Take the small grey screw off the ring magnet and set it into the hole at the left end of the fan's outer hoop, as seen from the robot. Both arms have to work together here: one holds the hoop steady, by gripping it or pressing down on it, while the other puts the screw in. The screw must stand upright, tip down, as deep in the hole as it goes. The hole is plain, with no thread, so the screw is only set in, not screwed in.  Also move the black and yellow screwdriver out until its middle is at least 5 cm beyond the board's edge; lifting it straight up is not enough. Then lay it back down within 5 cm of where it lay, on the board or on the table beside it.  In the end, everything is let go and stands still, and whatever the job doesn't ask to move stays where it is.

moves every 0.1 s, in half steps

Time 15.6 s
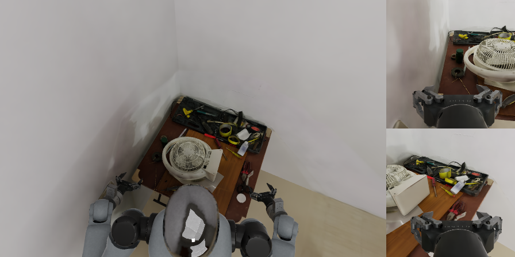C559 R594803336488558581599498515102e572764193 L422803352527558577594501466102e410754204

L501504506e504512504
L502514520506502499500e520542516
L508530539510504497500e539576532
L520546556510506495500e553602553
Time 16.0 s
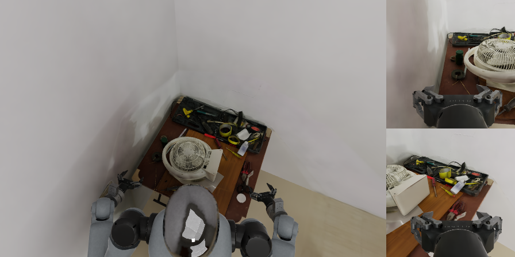C559 R594803336488558581599498515102e572764193 L423807358529555578593503463102e415764209

L539552569509508493500e563612572
L560552575509512491500e568606584
L574546575507516491500e563590588
L570534563505514491500e552568577
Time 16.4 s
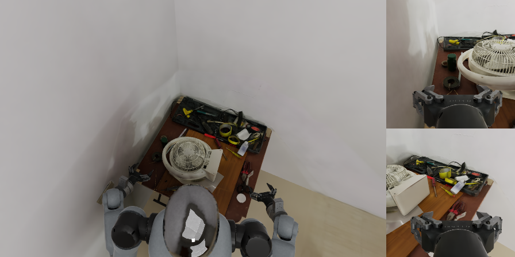C559 R594803336488558581599498515102e572764193 L434816370538550578590502455102e427783224

L548520542504508496500e533538549
L520510516e514514519
L504502502
hold
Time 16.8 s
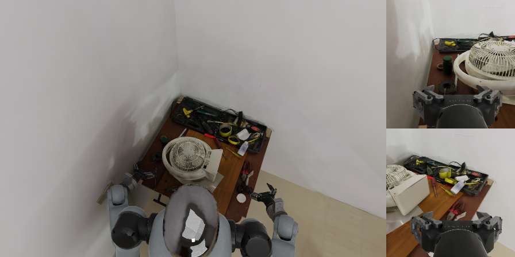C559 R594803336488558581599498515102e572764193 L440819376542548577588500452102e431788230

hold
hold
L507516513502502498460
L512530525504502498460
L517546534504500496460e470504519
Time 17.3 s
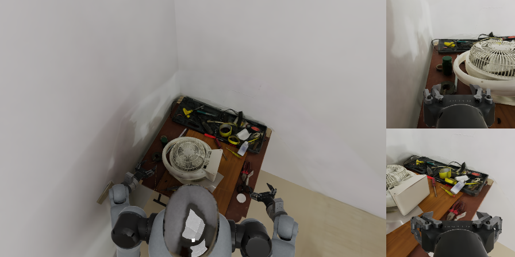C559 R594803336488558581599498515102e572764193 L442822379543545578588501452066e431789232

L518554540504500496460e458502522
L515548527502502498460
L512538525500500498467
L511534527500500500482e468500521
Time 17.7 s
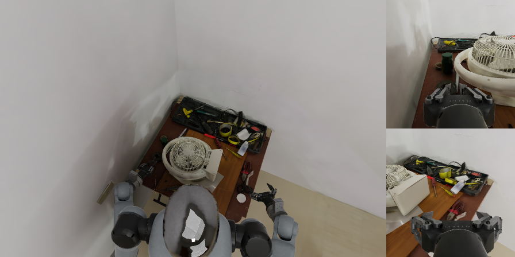C559 R594803336488558581599498515102e572764193 L444830385544543579588500452021e427790236

L512532525502500500493e460496518
L510530517
L509520511
L503512512e475496510
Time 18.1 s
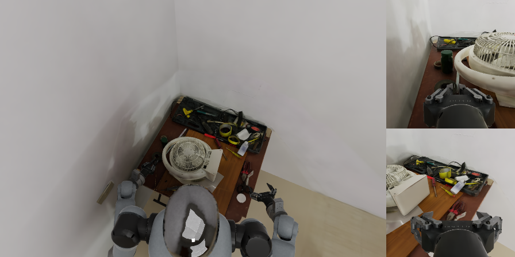C559 R594803336488558581599498515102e572764193 L446835389544542579588500452014e421790240

L503514510e469494509
L505514508
L505512508
L503508510
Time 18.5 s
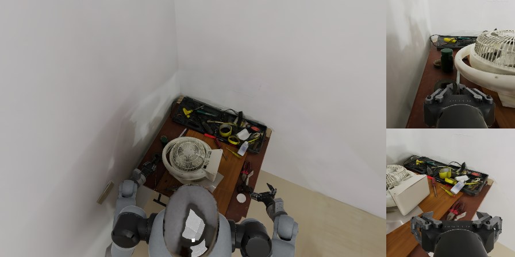C559 R594803336488558581599498515102e572764193 L447838391544543579588500452014e418790241

L503510508e481496508
L503508508e477494508
L502508504
L502504502
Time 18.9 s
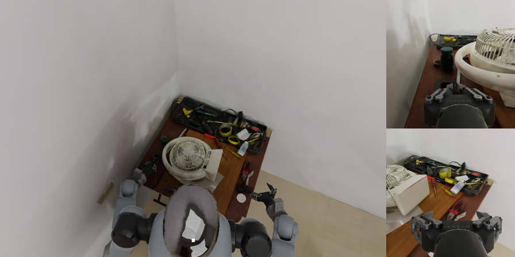C559 R594803336488558581599498515102e572764193 L448839392544543579588500452014e416789243

hold
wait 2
L500504504
L502508504
L502512502
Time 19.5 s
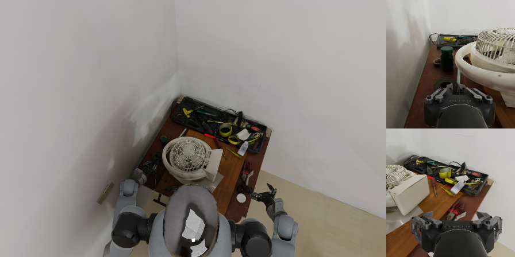C559 R594803336488558581599498515102e572764193 L448840393544543579588500452014e416790243

L500512502
L500512502e486496505
L502508502e484496506
L502508502
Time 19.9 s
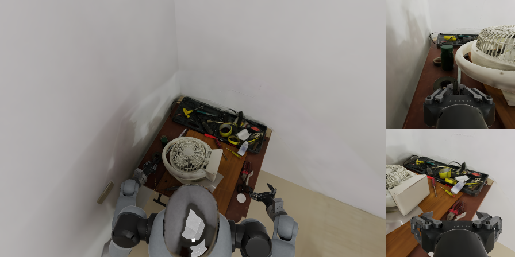C559 R594803336488558581599498515102e572764193 L448842393544543579588500452014e414789244

L504506502
L502504504
L502504504
L502506504
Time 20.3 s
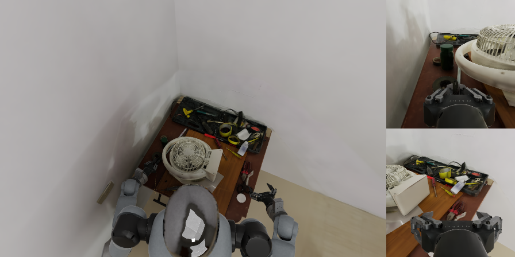C559 R594803336488558581599498515102e572764193 L448843394544543579588500452014e414790245

L502506504
L502506504e490498505
L502508502e488498505
L500500500
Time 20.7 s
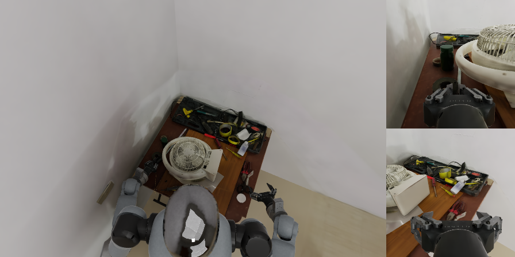C559 R594803336488558581599498515102e572764193 L449843395544542580588501452014e413790246

L500500500
hold
hold
hold
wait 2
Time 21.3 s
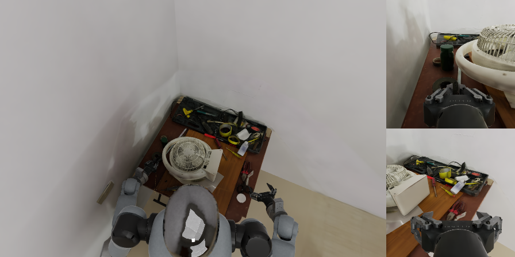C559 R594803336488558581599498515102e572764193 L449843395544543579588500452014e413789246

L500500500502500500486
L500500500502500500486
L500502498500500500493
hold
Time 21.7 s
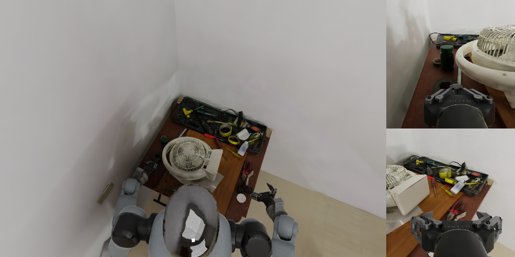C559 R594803336488558581599498515102e572764193 L449843395544542580588501452001e413789246

hold
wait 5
R488488501502492502460 L500480498502500498499
R474476505506482503460 L497458494506502497499
R478478504506482503460e542476496 L500450498508502497499
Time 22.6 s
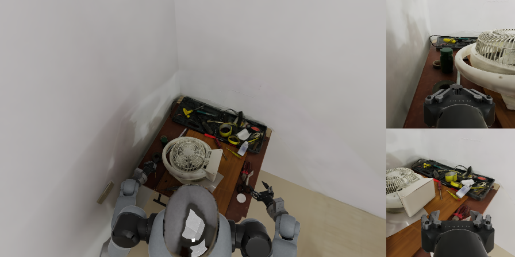C559 R591800337482555581598499522074e574763193 L449840394544541580587500451001e412789245

R484486502504488502460e540474494 L500456500506502497499
R488492499502490500460 L502466500
R490492501502492502465 L498472500504502498499
R492494503502492502481 L500476500
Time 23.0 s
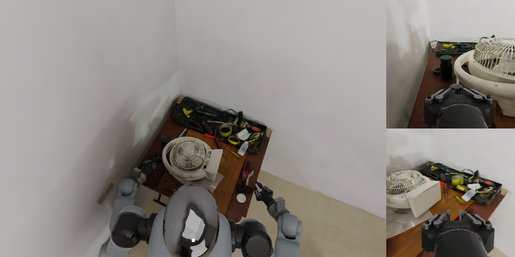C559 R588798337475553581596500530022e580760192 L449833393546538580587500450001e411788243

R494494503502494500492e522486500 L498480502
R494494503502496500500e522482498 L500482502504502500499
R492496499500496502500 L500482502
R492496501500494502500 L500484500
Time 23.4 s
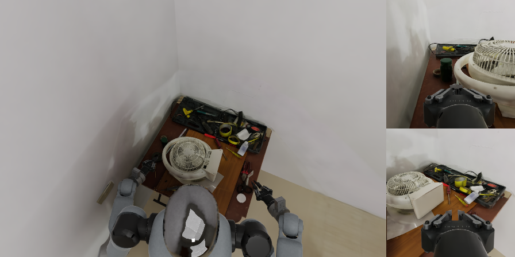C559 R586797338471551581594500534014e584757192 L448831393547537581586500450001e411787242

R494496501 L500482502
R498496500 L500488502
Re506492497 L500492502
Re506492497 L500494502
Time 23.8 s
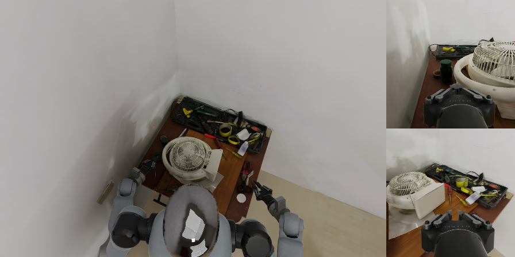C559 R585796338470551580594501535014e585757192 L448829393547536581586500450001e411787242

L500494502
L500496502
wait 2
R480488506506486503500 L504468496506502495499
R461474510511474507500 L507438489511506491499
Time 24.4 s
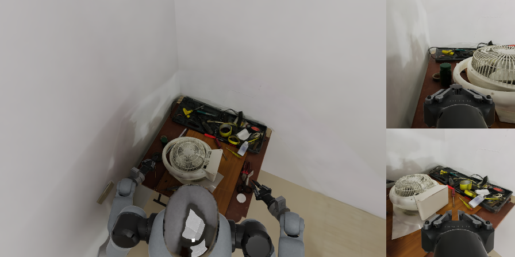C559 R582794338463548580591501541014e588756193 L449825392549533581586499448001e410786241

R471482507509478505500 L503448490510506495499
R467486507507478505500 L507452487510506495499
R455482510507474507500 L514438481511508493499
R465484509507480505500 L510452483508506495499
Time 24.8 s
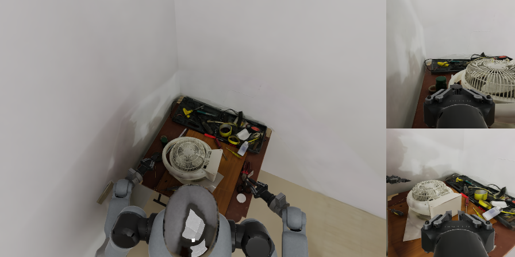C559 R574790340448542575583502556014e596757198 L451813389554525580583499444001e409784238

R463488510507478505500 L518452482509508493499
R449488513507472507500 L528446475513512491499
R461490512505480506500 L520460480510508495499
R459492512505480506500 L526466475509510493499
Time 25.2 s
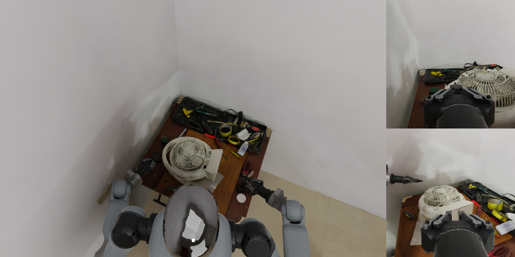C559 R567787342437537568574502568014e602759204 L455805386560518578580500439001e409783236

R445492513507472509500 L541458466513516489499
R459494512505478508500 L530472475507512493499
R455500514505478508500 L533478473507514493499
R437498516507470509500 L545474463509522491499
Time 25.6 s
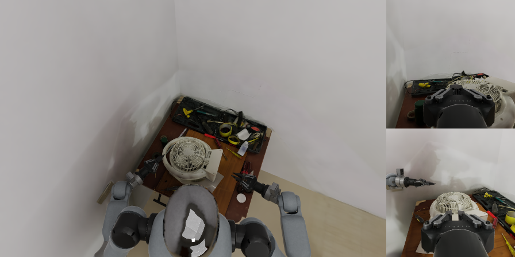C559 R555786345422529555558503581014e611762215 L464796378571506570571499429001e408782235

R457500512505480506500 L530488473503514494499
R457504514503480506500 L528492477503514494499e505506506
R439506518503472510500 L543488466507520491499e503508510
R453504517505478508500 L530492477505514493499
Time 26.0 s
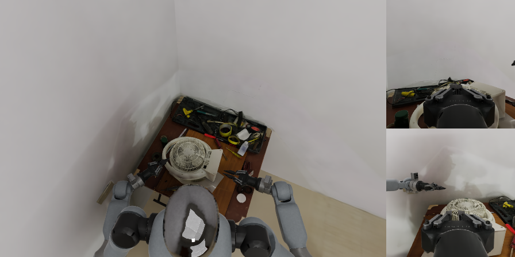C559 R545786347413523543545503589014e617765228 L470793373578500562562499422001e408783236

R453504515505480508500 L530496477503516494499
R437506516503474510500 L539490470505522493499
R451506515503478508500 L530496477504516496499
R451506515503478508500 L530498475501516494499
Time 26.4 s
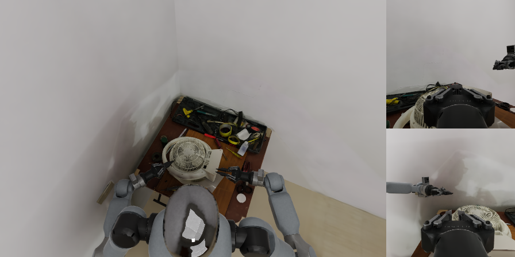C559 R534787350405516527528503596014e617772243 L478792366586494550550499413001e406783239

R437506514505474510500 L539496468503520494499
R447504513505480508500 L530498477504516496499
R449504511503480508500e493516571 L530498477503516494499
R436506508503472510500e490516587 L537498468503520494499
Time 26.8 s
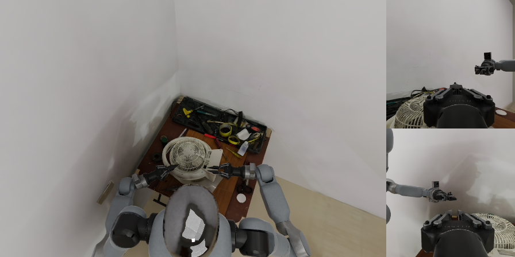C559 R522788352401509511511501599014e614778257 L485790360592489537538499407001e405785243

R446508507501478508500 L532500475502516496499
R452506507501482506500 L526500479502516496499
R452506501501480506500 L526500479504516496499
R454504500501482508500e494498561 L525502484502512496499
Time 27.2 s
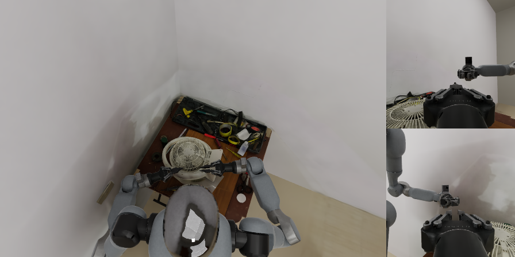C559 R513788353400505497497500600014e609782269 L490790356595486527527500404001e405786247

R464506502501486506500e505488552 L521504484500510496499
R482510502500492500500 L511502491502506498499e483494514
R482504500500492502500 L509502493502506498499e477492514
R482502498500492502500e505490530 L509504493500506500499
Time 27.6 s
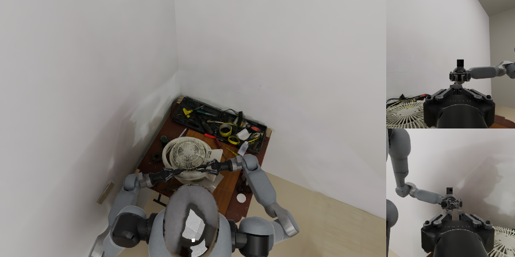C559 R507789353401501489489499599014e609781277 L494790353596484521521500402001e402785251

R480502498500494502500e513484529 L509502493500504498499
R488506497500494500500 L507502493500504498499
R488506497 L508502495e483492512
R488502499500496502500 L508500495502504500499e479490514
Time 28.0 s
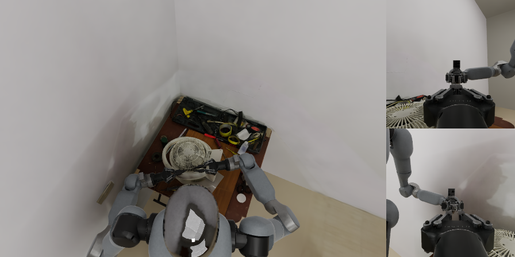C559 R505790352401500486486499599014e610779281 L495790352597483519519500402001e401785252

R488502499500494502500e508484525 L507502493
R488502499e515478529 L506502495500504498499
R496506500 L504502498
R498504498 Le487494507
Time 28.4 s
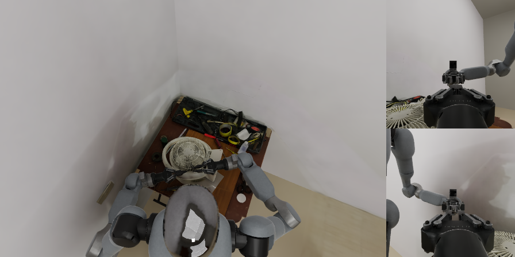C559 R503790352401499484484499599014e611777284 L496790351597482516516500401001e400785254

Le486492503
hold
hold
hold
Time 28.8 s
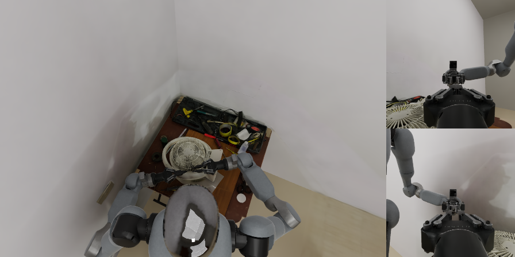C559 R502790352401499484484499599014e611777284 L496790351597482516516500401001e398784254

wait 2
R492502499
R484502498
R483502494
R485502493e507488513
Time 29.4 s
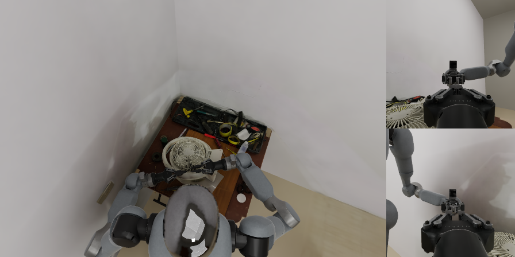C559 R500790352401499484484499599014e611777285 L496790351597482516516500401001e398784254

R485502495e512484515
R487502495
R489500495
R489498495
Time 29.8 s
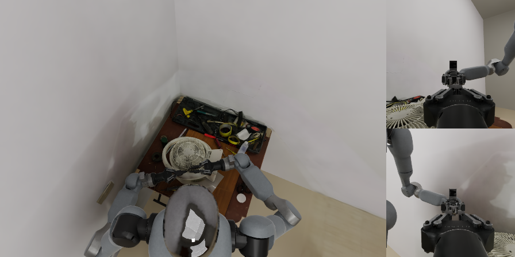C559 R498790351401500484484499599014e612776286 L496790351597482516516500401001e398784254

R489500495
R492500497e503492512
R496500496e505492512
hold
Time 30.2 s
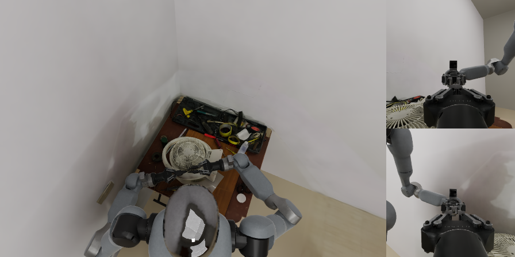C559 R497790351401500484484499599014e613775287 L496790351597482516516500401001e398784254

hold
hold
hold
R500500500500498500486
R500500500500498500486
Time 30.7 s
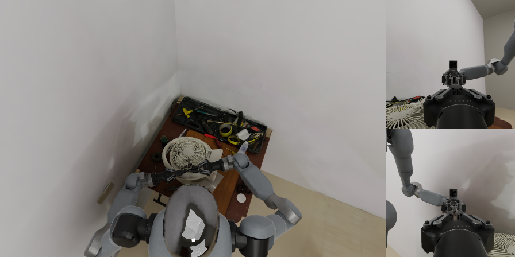C559 R497790351401500484484499599008e613774288 L496790351597482516516500401001e398784254

R498500500500500500493
hold
hold
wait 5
L500500498500500500514
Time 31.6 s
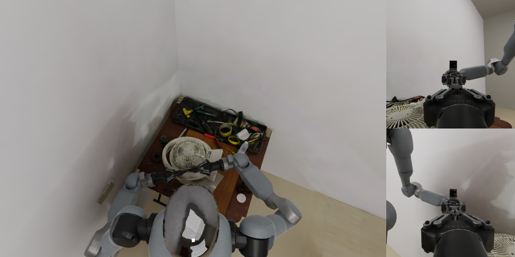C559 R497790351401500484484499599005e613775288 L496790351597482516516500401003e398784255

L500500498500500500513
L500500500500500500510
hold
hold
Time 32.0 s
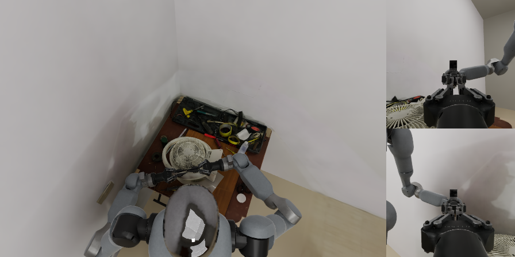C559 R497790351401499483483499599005e613775288 L496790351597482516516500401013e398784254

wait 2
L488506501500492504500
L476510502499486508500
R499500514501502492496 L467516507495480511500
R497500528500506484496 L462518518495476513500
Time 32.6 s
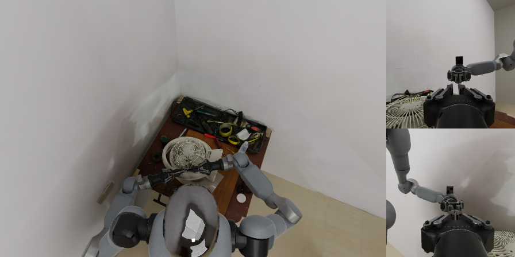C559 R497791353401504485485500599005e613774289 L491793353595489528528500404013e397781247

R487494550502512476496 L464522524493476515500
R478498560503516470496e511474533 L467520531493478515500
R485492536504508483496 L484508518497488508500
R483494532501508488496 L488508519495488509500
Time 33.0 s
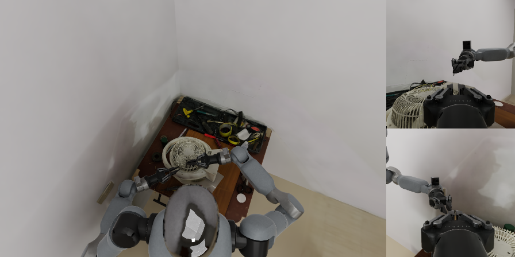C559 R494791363402521494494502600005e615770294 L485796359591498541541499409013e396778242

R473508553498516480496 L481518530493482511500
R472496547502512484496 L484512526495486509500
R470496545501510486496 L486514525495488509500
R467504557498514482496 L481516532493484511500
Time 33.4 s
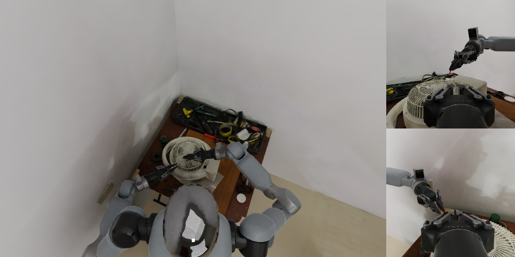C559 R490793372405532503504503600005e613769299 L482799364587506550550499413013e396777240

R465500556500514484496 L483516530493484511500
R465504554500514484496 L483518528493486511500
R463512556498516480496 L477522532491486511500
R463510552498514482496 L477520530493486509500
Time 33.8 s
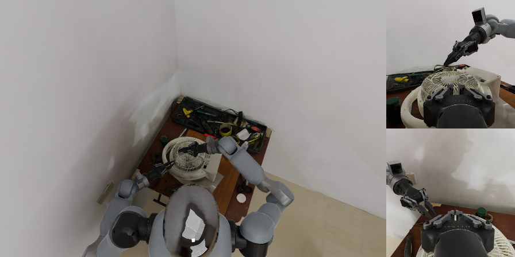C559 R483796384412546513517503599005e606769307 L477804371579516559560499420013e397777239

R462516548498512482496 L475524535493486511500
R460528548498514478496 L471532537489484513500
R463522538498510482496 L477524530491488511500
R463528532496508482496 L475526529491490511500
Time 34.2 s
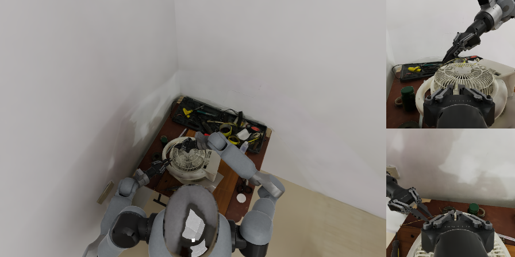C559 R475801394422560521527502596005e597767318 L471810379570528566569499427013e397778241

R465542538496512476496 L467536535489488513500e508512517
R465534528496508480496e487414578 L471532531491488511500e510514515
R478540522498504478496 L472530527491488509500
R480546520496506478496 L472534525489490509500
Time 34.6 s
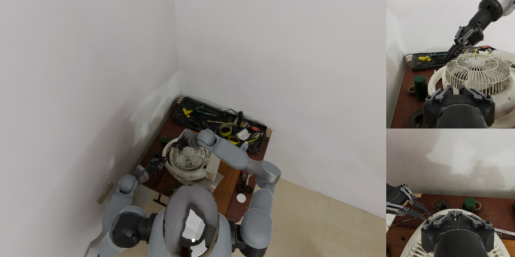C559 R469810399433571523534502594005e592754330 L465817385562538569575500433013e398780244

R477540512496504480496e463424558 L476530522491492507500
R485530515498502484496 L480524518495494507500
R493518513499502490496 L487516509496498504500
R492516505499502494496e480468520 L491514507496498502500
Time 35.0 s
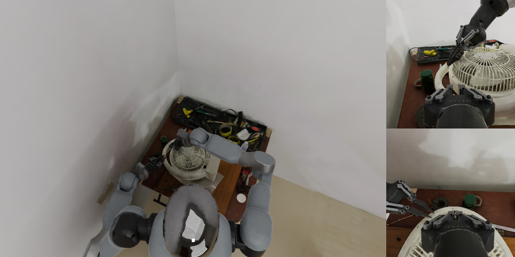C559 R466815401440577523536500593005e586745338 L462820388558542570577501436013e398781247

R490516505499502494496e480466520 L491514507494496503500
R490516503499500492496 L491514507496496504500
R492512505499500494496 L493510507
R494510503498502496496 L494510505496498502500
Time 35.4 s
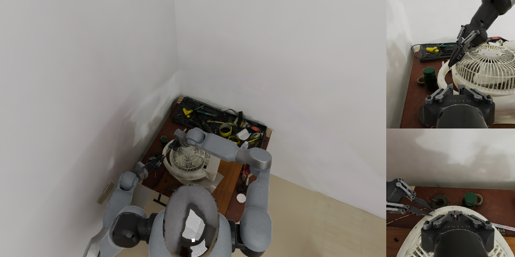C559 R465818402444580522537500593005e582741341 L460823390556545570578501437013e398782248

R494508503498502496496e483464516 L492510505
R492508501e480456520 L494506505
R497508506501500494496 L494510505496498502500
R498508504 L496506504
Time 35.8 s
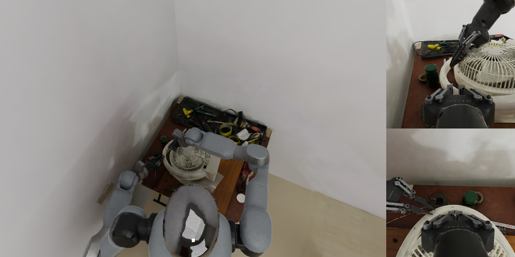C559 R464820402446581522538500593005e579735344 L459824391554547570579500439013e398782249

R494500501
Re495480507
Re497480506
hold
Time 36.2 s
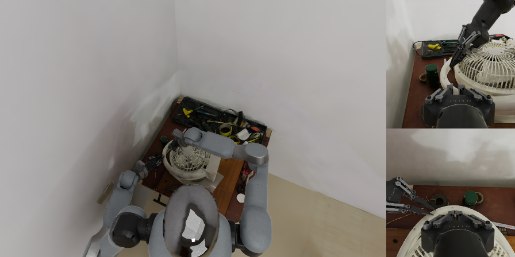C559 R464820403447582522538500593005e578733344 L458824391554547570579500439013e398782250

hold
hold
hold
hold
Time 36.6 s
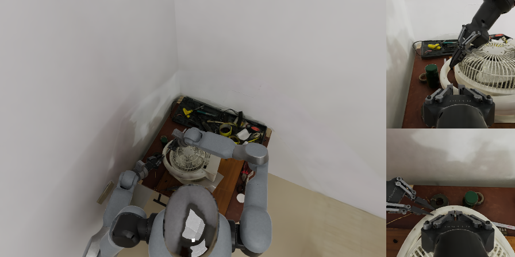C559 R463821402447582522538500593005e578733344 L458824391554548570579500439013e398782250

hold
hold
hold
L498506498
L498510498
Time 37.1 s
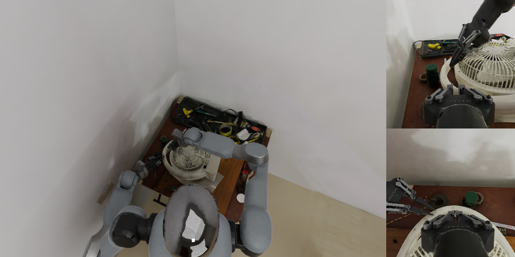C559 R463820402447582522538500593005e578733345 L458825391554548570579500439013e398782250

L498512496
L500512496
L500514496
L500510498
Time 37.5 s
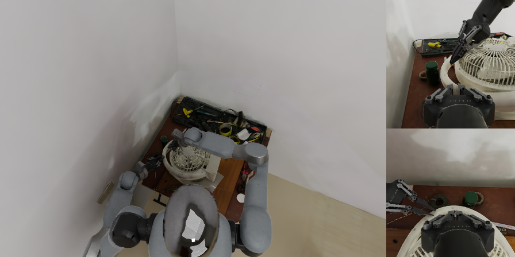C559 R463820402447582522538500593005e578733345 L458827391554548570579501439013e398782250

L500508498
L502506498
L502508498
L502510498
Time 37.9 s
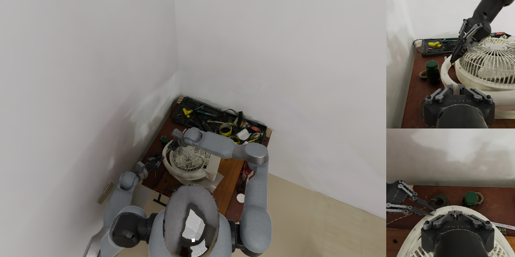C559 R463820402447582522538500593005e578733345 L457828391554547570579501439013e398782250

L502512498
L500500500
L500500500
hold
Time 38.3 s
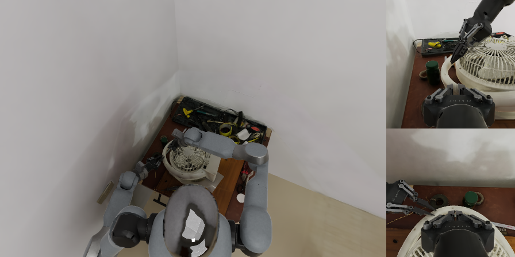C559 R463820402447582522538500593005e578733345 L457828391554547570579501439013e398782250

hold
L500504498
L500508498
L500508498
L500506498
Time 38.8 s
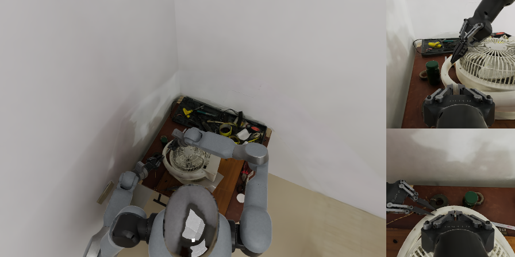C559 R463820402447582522538500593005e578733345 L457828392554547570579501439013e398783250

L500506498
L500506498
L500506498
L502504498
L502504498
L502504498
R490508503 L502504498
R480512504 L502504498
R482512500 L500504498
R488512501e479476510 L500504498
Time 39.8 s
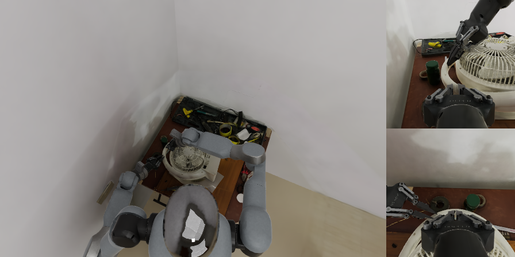C559 R460822403446581522538501593005e575733345 L457828392554547570579501439013e398783250

R492514503e479470512 L502504498
R497512506 L502504498
R496510504 L500504498
R496506502 L500504498
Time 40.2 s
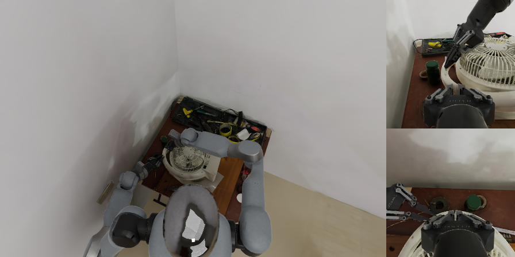C559 R459824404447582522538500593005e571730347 L457828392554547570579501439013e398783250

R496510500e486486505 L500504498
R494512499e484484506 L500504498
R500508502 L500504498
R502504502 L500504498
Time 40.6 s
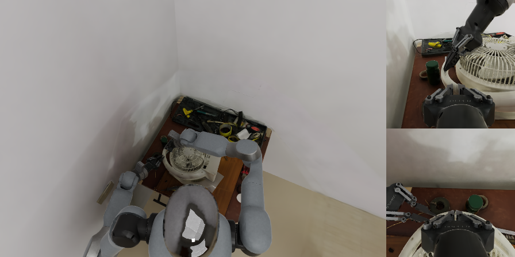C559 R457825403447582522538500593005e569728347 L457828392554547570579501439013e398783250

L500504498
L500504498
L502504498
L502504498
L500504498
L500504498
L500504498
R500502500 L500504498
R500504500 L500504498
R500506500 L500504498
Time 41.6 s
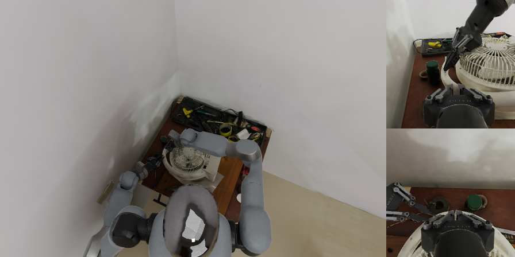C559 R458826404447582522538500592005e569728347 L457828392554547570579501439013e398783250

R500508498 L500504498
R498508498 L500504498
R498506498e490490503 L500504498
R498506498e492488503 L500504498
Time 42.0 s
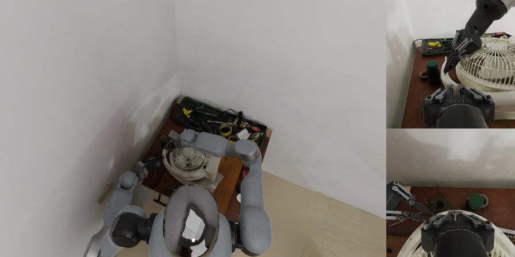C559 R458827403446582522538500593005e569728348 L457828392554547570579501439013e398783250

R502504500 L500504498
R500504500 L500504498
R500504500 L500504498
R500506500 L500504498
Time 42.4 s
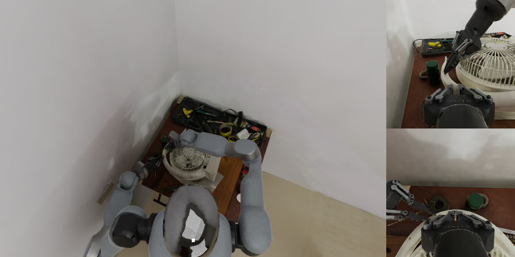C559 R458828404447582522538500593005e568728348 L457828392554547570579501439013e398783250

R500508498 L500504498
R500508498 L500504498
R500506500 L500504498
R502506500 L500504498
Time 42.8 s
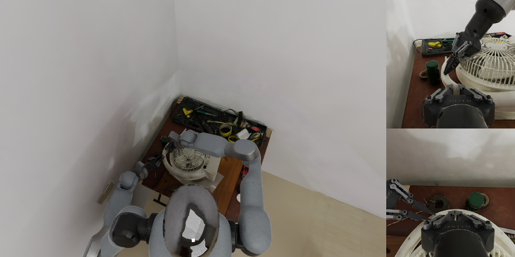C559 R458829404447582522538500593005e568728348 L457828392554547570579501439013e398783250

R502506500 L500504498
R502508498 L500504498
R502508500 L500504498
R502508500 L500504498
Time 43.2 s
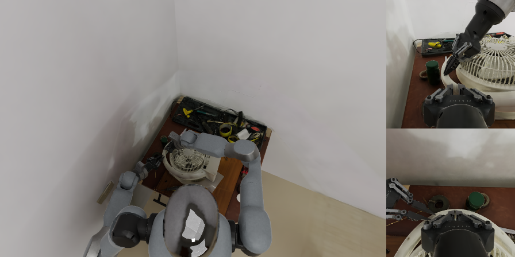C559 R458830404446581522538500593005e568729348 L457828392554547570579501439013e398783250

R502508500 L500504498
R502508498 L500504498
R500500500 L502504498
L502504498
R500498500 L502504498
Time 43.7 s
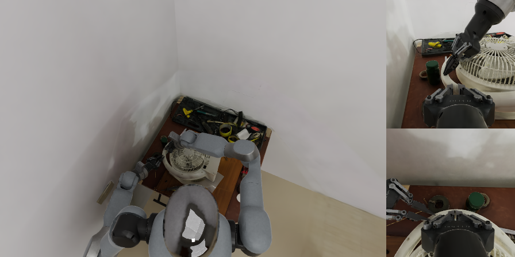C559 R457830404446582522538500593005e567729348 L457828392554547570579501439013e398783250

L500504498
L500504498
R502498498 L500504498
R504498498 L500504498
L500504498
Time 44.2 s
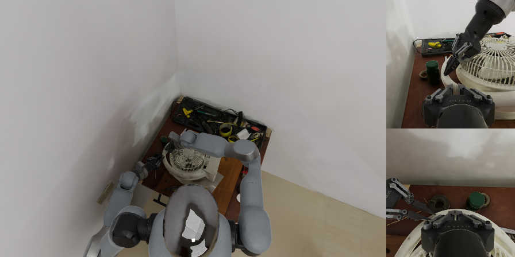C559 R458830403447582522538500593005e568729348 L457828392554547570579501439013e398783250

L500504498
R502500502500500502514 L500504498
R502500502500500502510 L500504498
R502500500500500500507 L500504498
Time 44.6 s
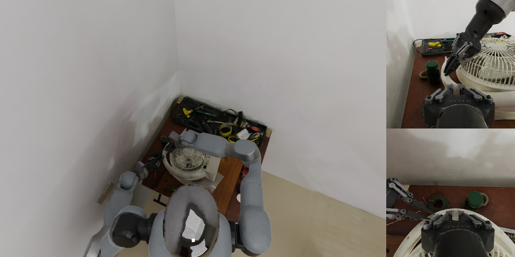C559 R458829404446581522538500592014e568729348 L457828392554547570579501439013e398783250

L500504498
L500504498
L500504498
L500504498
L500504498
L500504498
L500504498
L500504498
L500504498
L500504498
L500504498
L500504498
R504476496 L500504498
R507450493 L500504498
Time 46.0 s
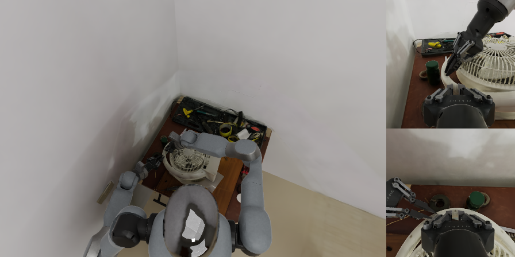C559 R459827402447582522538500593014e570727348 L457828392554547570579501439013e398783250

R511432487502496500526 L497496494
R514430477504492498526 L495488492
R513434471504492498518 L495482492
R514444460504490498505 L493472491502500500500
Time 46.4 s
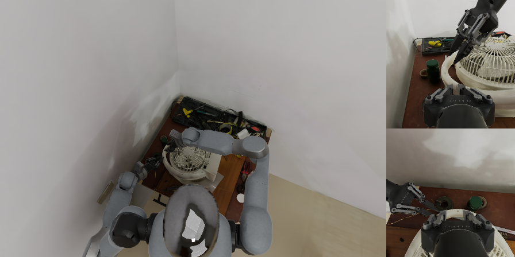C559 R461815399447582521534497594039e575719347 L457828390553548569579500439013e398782249

R519452448506486497500 L493466487
R519458446508486495500e525436493 L492466485504498500500
R520470442507484493500e519434492 L492468481
R522478436507482493500 L492470477502498500500
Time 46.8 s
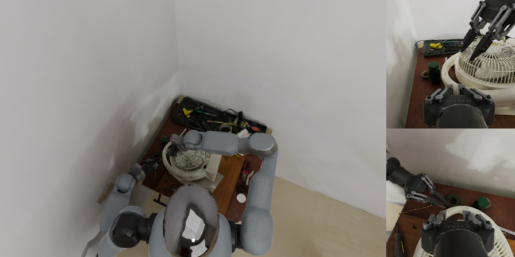C559 R465807386448583519522491597039e581707346 L454823386552548570580501440013e396779243

R524484433507482493500 L490472477502496500500
R521490432507482493500 L492472477
R521496430507480493500e509450489 L491476473502498498500e493478469
R523500431507480493500e503448490 L492476475
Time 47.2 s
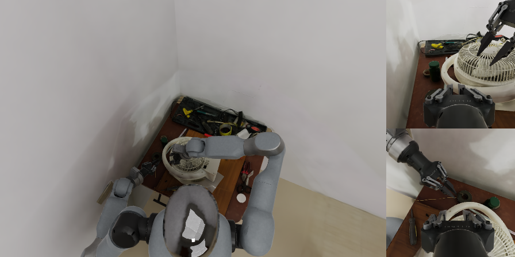C559 R469805373449584517508485599039e585700344 L452819380551548571581500442013e396775237

R526506433509482491500 L492478475502496500500
R525512431507482493500 L492478475
R525514431505482493500 L495480472
R526524439506486495500 L493480473502498500500
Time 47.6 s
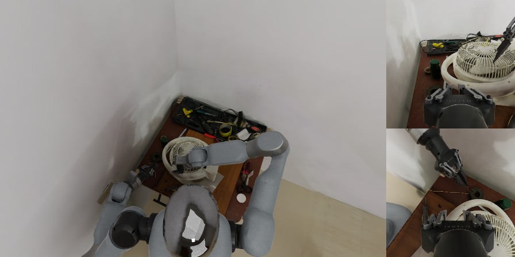C559 R474808360451586516495479598039e586695342 L450817374549548572582500443013e397771230

R526534441506488495500e498490498 L493480471502496500500
R526538441504488496500e494494501 L493480473
R525544451504490496500 L493482475504496500500
R523546464502494496500 L494484477
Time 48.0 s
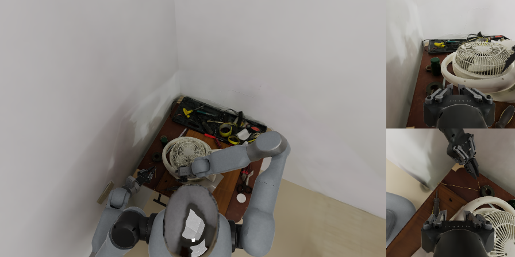C559 R479816350452587516487475596039e586695342 L448816367547548574584500446013e399767223

R519544468 L494486480
R514534477500496500500 L495484486
R510524483 L499486492502498500500
R509520489 L499488494
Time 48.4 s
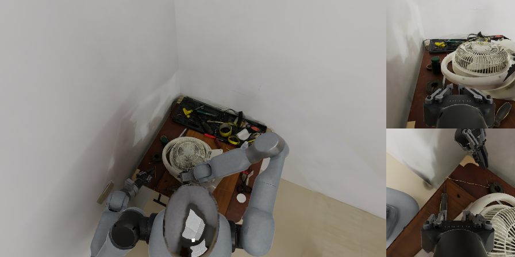C559 R482822346453587515484475596039e586699343 L447815364546548574585500447013e400765219

R505518493 L499490494
R507518493 L497490494
R506516495 L500488496
R506514497 L500488498
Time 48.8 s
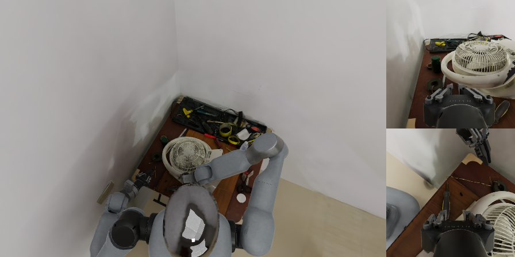C559 R483825344453587515484475596039e586701344 L446815363546548574585501447013e400763217

R504512500 L502490498
R504510500500500498500 L502490498
R504510500 L502490498502498498500
R504510500 L500488498
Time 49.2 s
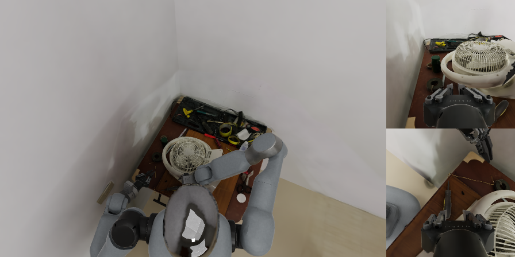C559 R483827344453587514484476596039e585702344 L446815362546548575585500448013e401763216

R504506500 L500490500
L500490504
L502490504
L502490504
L502490504
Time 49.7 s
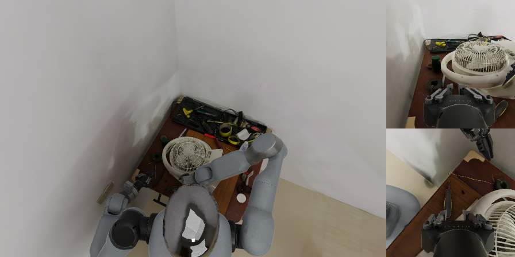C559 R484827344453587514484475596039e585702344 L446814361546548575585500448013e401762216

L500492504
L500496502
hold
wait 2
R492512497498498504500
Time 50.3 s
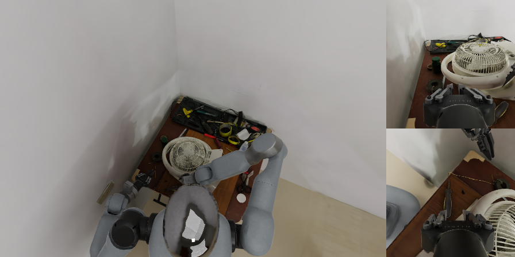C559 R483828344453587514484475596039e585703344 L446814362546547575585500448013e401762216

R485522491495498509500
R483536488493498509500
R479540488493498509500
R487530491494498505500e516554496
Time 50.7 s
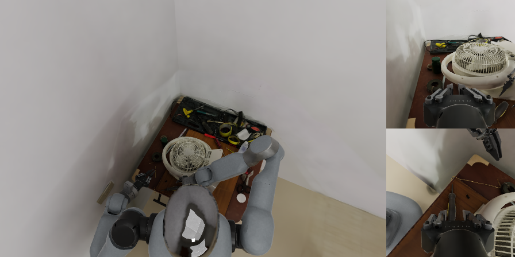C559 R479834341447584510483479596039e585710345 L446814362546547575585500448013e401762216

R490526497496498502500e521554492
R486524501494500505500
R488524501496500504500
R490518503498500504500
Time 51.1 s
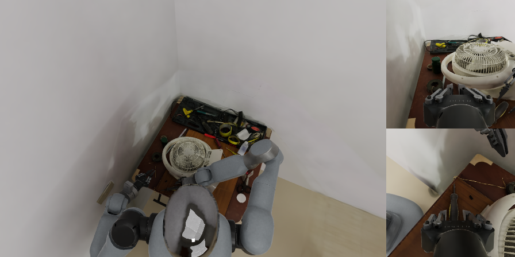C559 R477838341445583507483481597039e587718344 L446814362546547575585500448013e401762216

R494514501e511530493
R496512502e513532493
R494510503
R494510505
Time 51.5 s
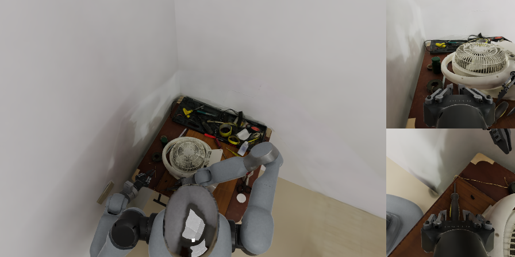C559 R477841341444583507483481597039e588723343 L446814362546547575585500448013e401762216

R496510504
R494510503e507522493
R496508500e509524493
R498502502
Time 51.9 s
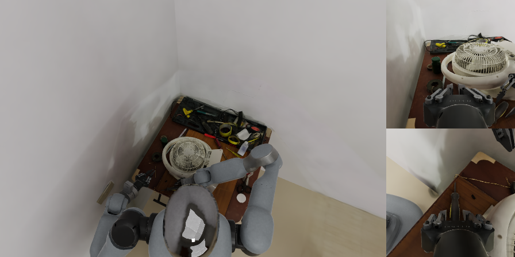C559 R476843341444583506483481597039e589727342 L446814362546547575585500448013e401762216

hold
hold
hold
R500500502498500500461
R500500502498500500461
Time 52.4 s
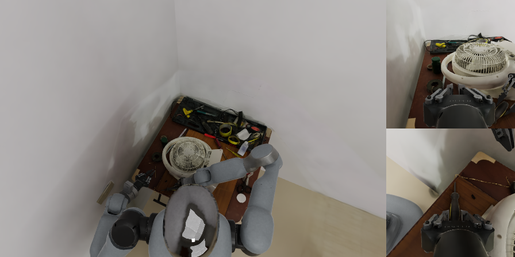C559 R476843341444583506483482597028e589727342 L446814362546547575585500448013e401762216

R498500502500500502472
R498500500500500502477
R500500500500500500477
R500500500500500500477
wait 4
R493484487498498500490
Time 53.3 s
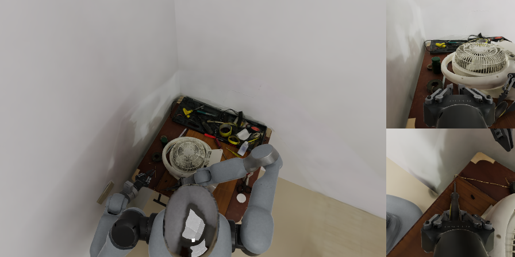C559 R476843342443582506483481597023e589727342 L446813362546547575585500448013e401762216

R485468473494496503490
R471466455491492507490
R464476443487490507490
R469486451486490505490e502526496
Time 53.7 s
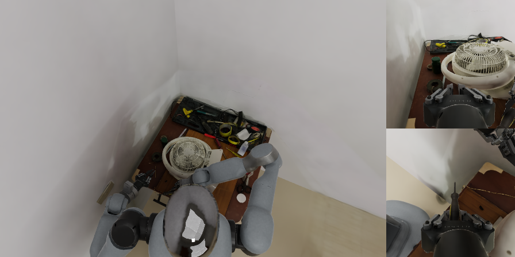C559 R471838332441580496478488597023e588726342 L446813362546547575585500448013e401762216

R469492455489490507490e503536492
R474498460489494507490
R476498462490494505490
R479498470492494503490
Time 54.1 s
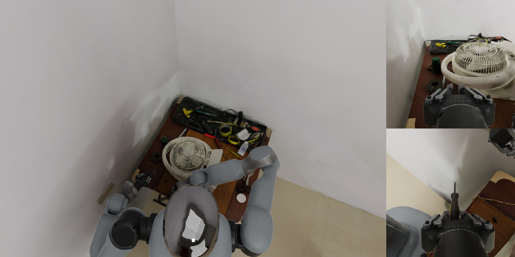C559 R466837324438577487473494596023e588731342 L446813362546547575585500448013e401762216

R486498479494496503490e503524494
R488498485496498502490e507528489
R490500485496498502490
R490500485496498502490
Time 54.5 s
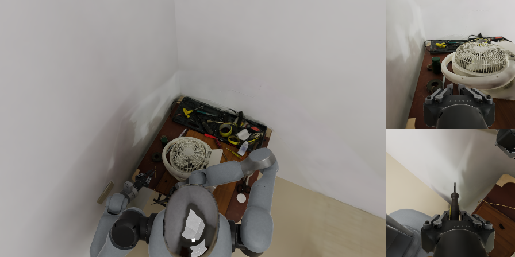C559 R464837321437576484472497596023e588735341 L446813362546547575585500448013e401762216

R491500489496498502490
R491498489
R491498489498498502490e503522492
R491500487496498502490e505526489
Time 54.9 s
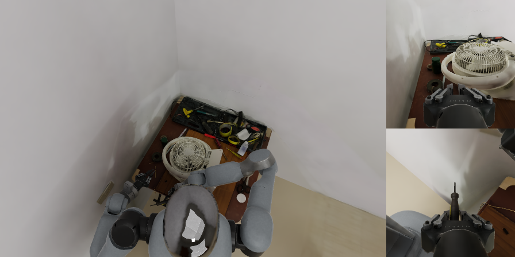C559 R462837319437575482470498595023e588737340 L446813362546547575585500448013e401762216

R493500489
hold
hold
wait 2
R512498519506502497490
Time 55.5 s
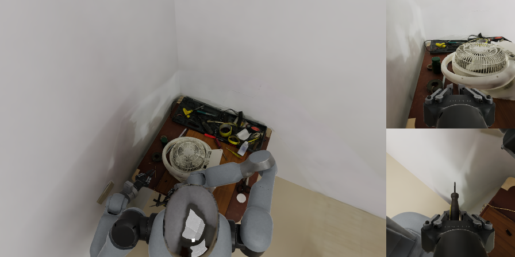C559 R462837318436575481470499595023e588739339 L446813362546547575585500448013e401762216

R524498540510506495490
R534500557513510493490
R538500563515512492490
R531498549514508495490e523490492
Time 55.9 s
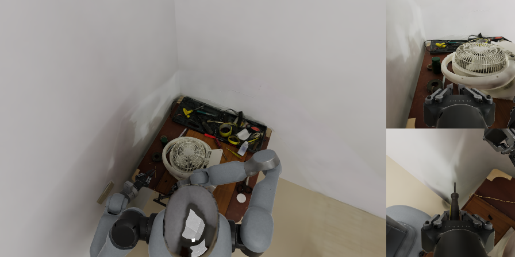C559 R468837329439579493476491597023e592735339 L446813362546547575585500448013e401762216

R528506543512506495490
R524508540510508495490
R524510538510508495490
R521508532508504495490
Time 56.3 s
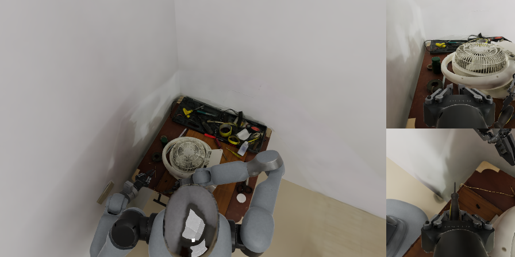C559 R472838336441581501481485597023e595735338 L446813362546547575585500448013e401762216

R516506521504502498490
R512510517504502498490
R509516513e491488507
R507516509502502498490e489486509
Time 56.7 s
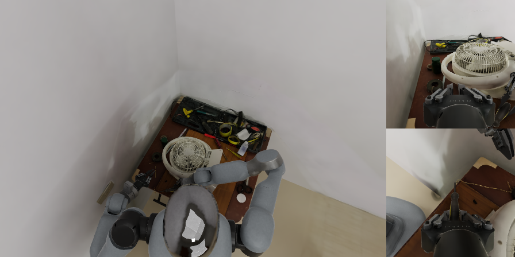C559 R474840339443582504482483597023e594733338 L446813362546547575585500448013e401762216

R509512511
R507510507
R507510509502502500490
R507512507
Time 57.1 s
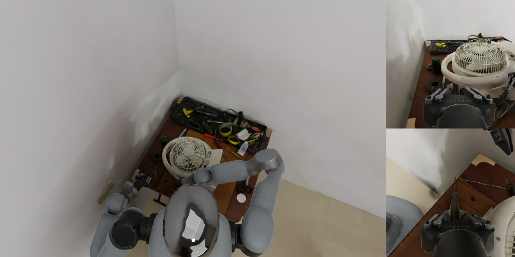C559 R475842341443582505482482597023e594733339 L446813362546547575585500448013e401762216

R507510505e492494505
R505506506e493492507
R502502504
hold
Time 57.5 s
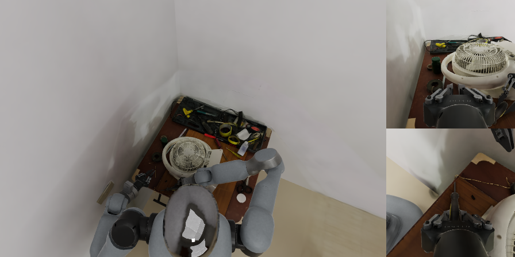C559 R476843341443582505483482597023e593732339 L446813362546547575585500448013e401762216

hold
R502500502500500498517
R502500502500500498517
R500500500500500500515
R500502498500500500505
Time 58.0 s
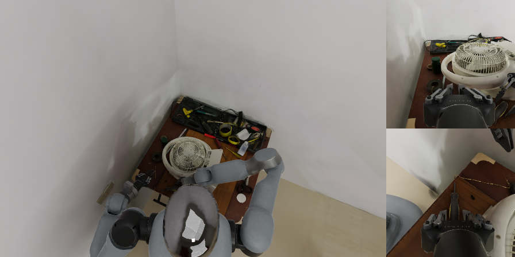C559 R476843342443582505483482597039e593732339 L446813362546547575585500448013e401762216

hold
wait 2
R506478495
R509454491
R511422493494502503500
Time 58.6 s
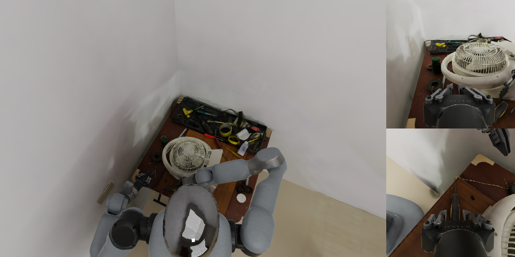C559 R477837340444582504483483597039e596728338 L446813362546547575585500448013e401762216

R513404493488502505500
R516398502485500508500
R519400506483498510500
R515416515485500510500
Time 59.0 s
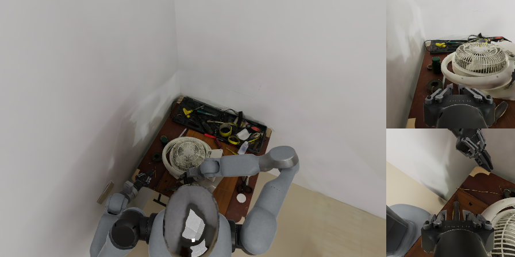C559 R481820339440580495483494598039e604718335 L446813362546547575585500448013e401762216

R513432513485500510500
R505464510492500505500
R501488512
hold
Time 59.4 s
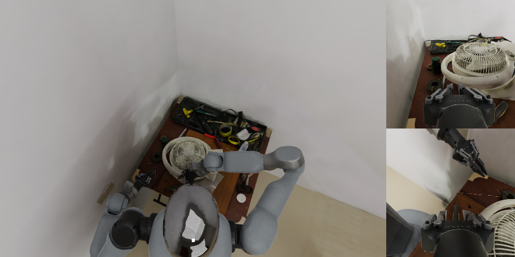C559 R482812340437577490483500599039e607714333 L446813362546547575585500448013e401762216

hold
hold
hold
hold
hold
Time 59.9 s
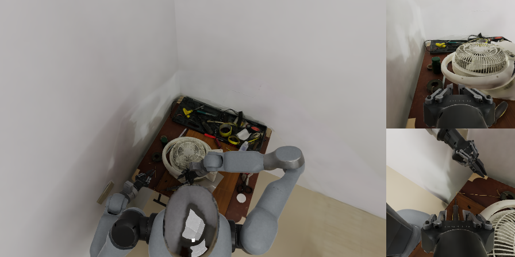C559 R482812340437577490483499599039e607714333 L446813362546547575585500448013e401762216

hold
hold
hold
hold
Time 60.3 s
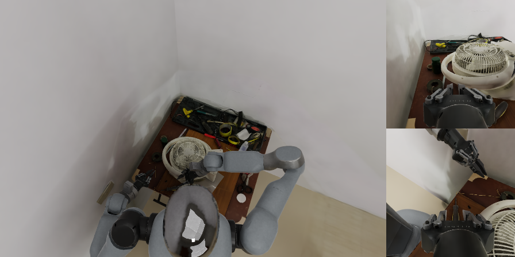C559 R482812340437577490483499599039e607714333 L446813362546547575585500448013e401762216

hold
hold
hold
hold
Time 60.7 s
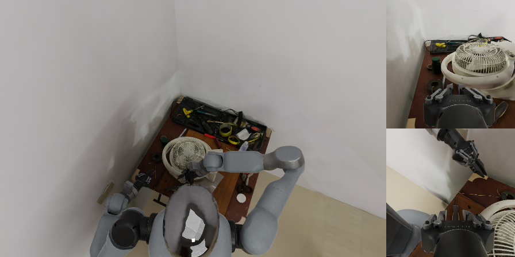C559 R482812340437577490483499599039e607714333 L446813362546547575585500448013e401762216

done
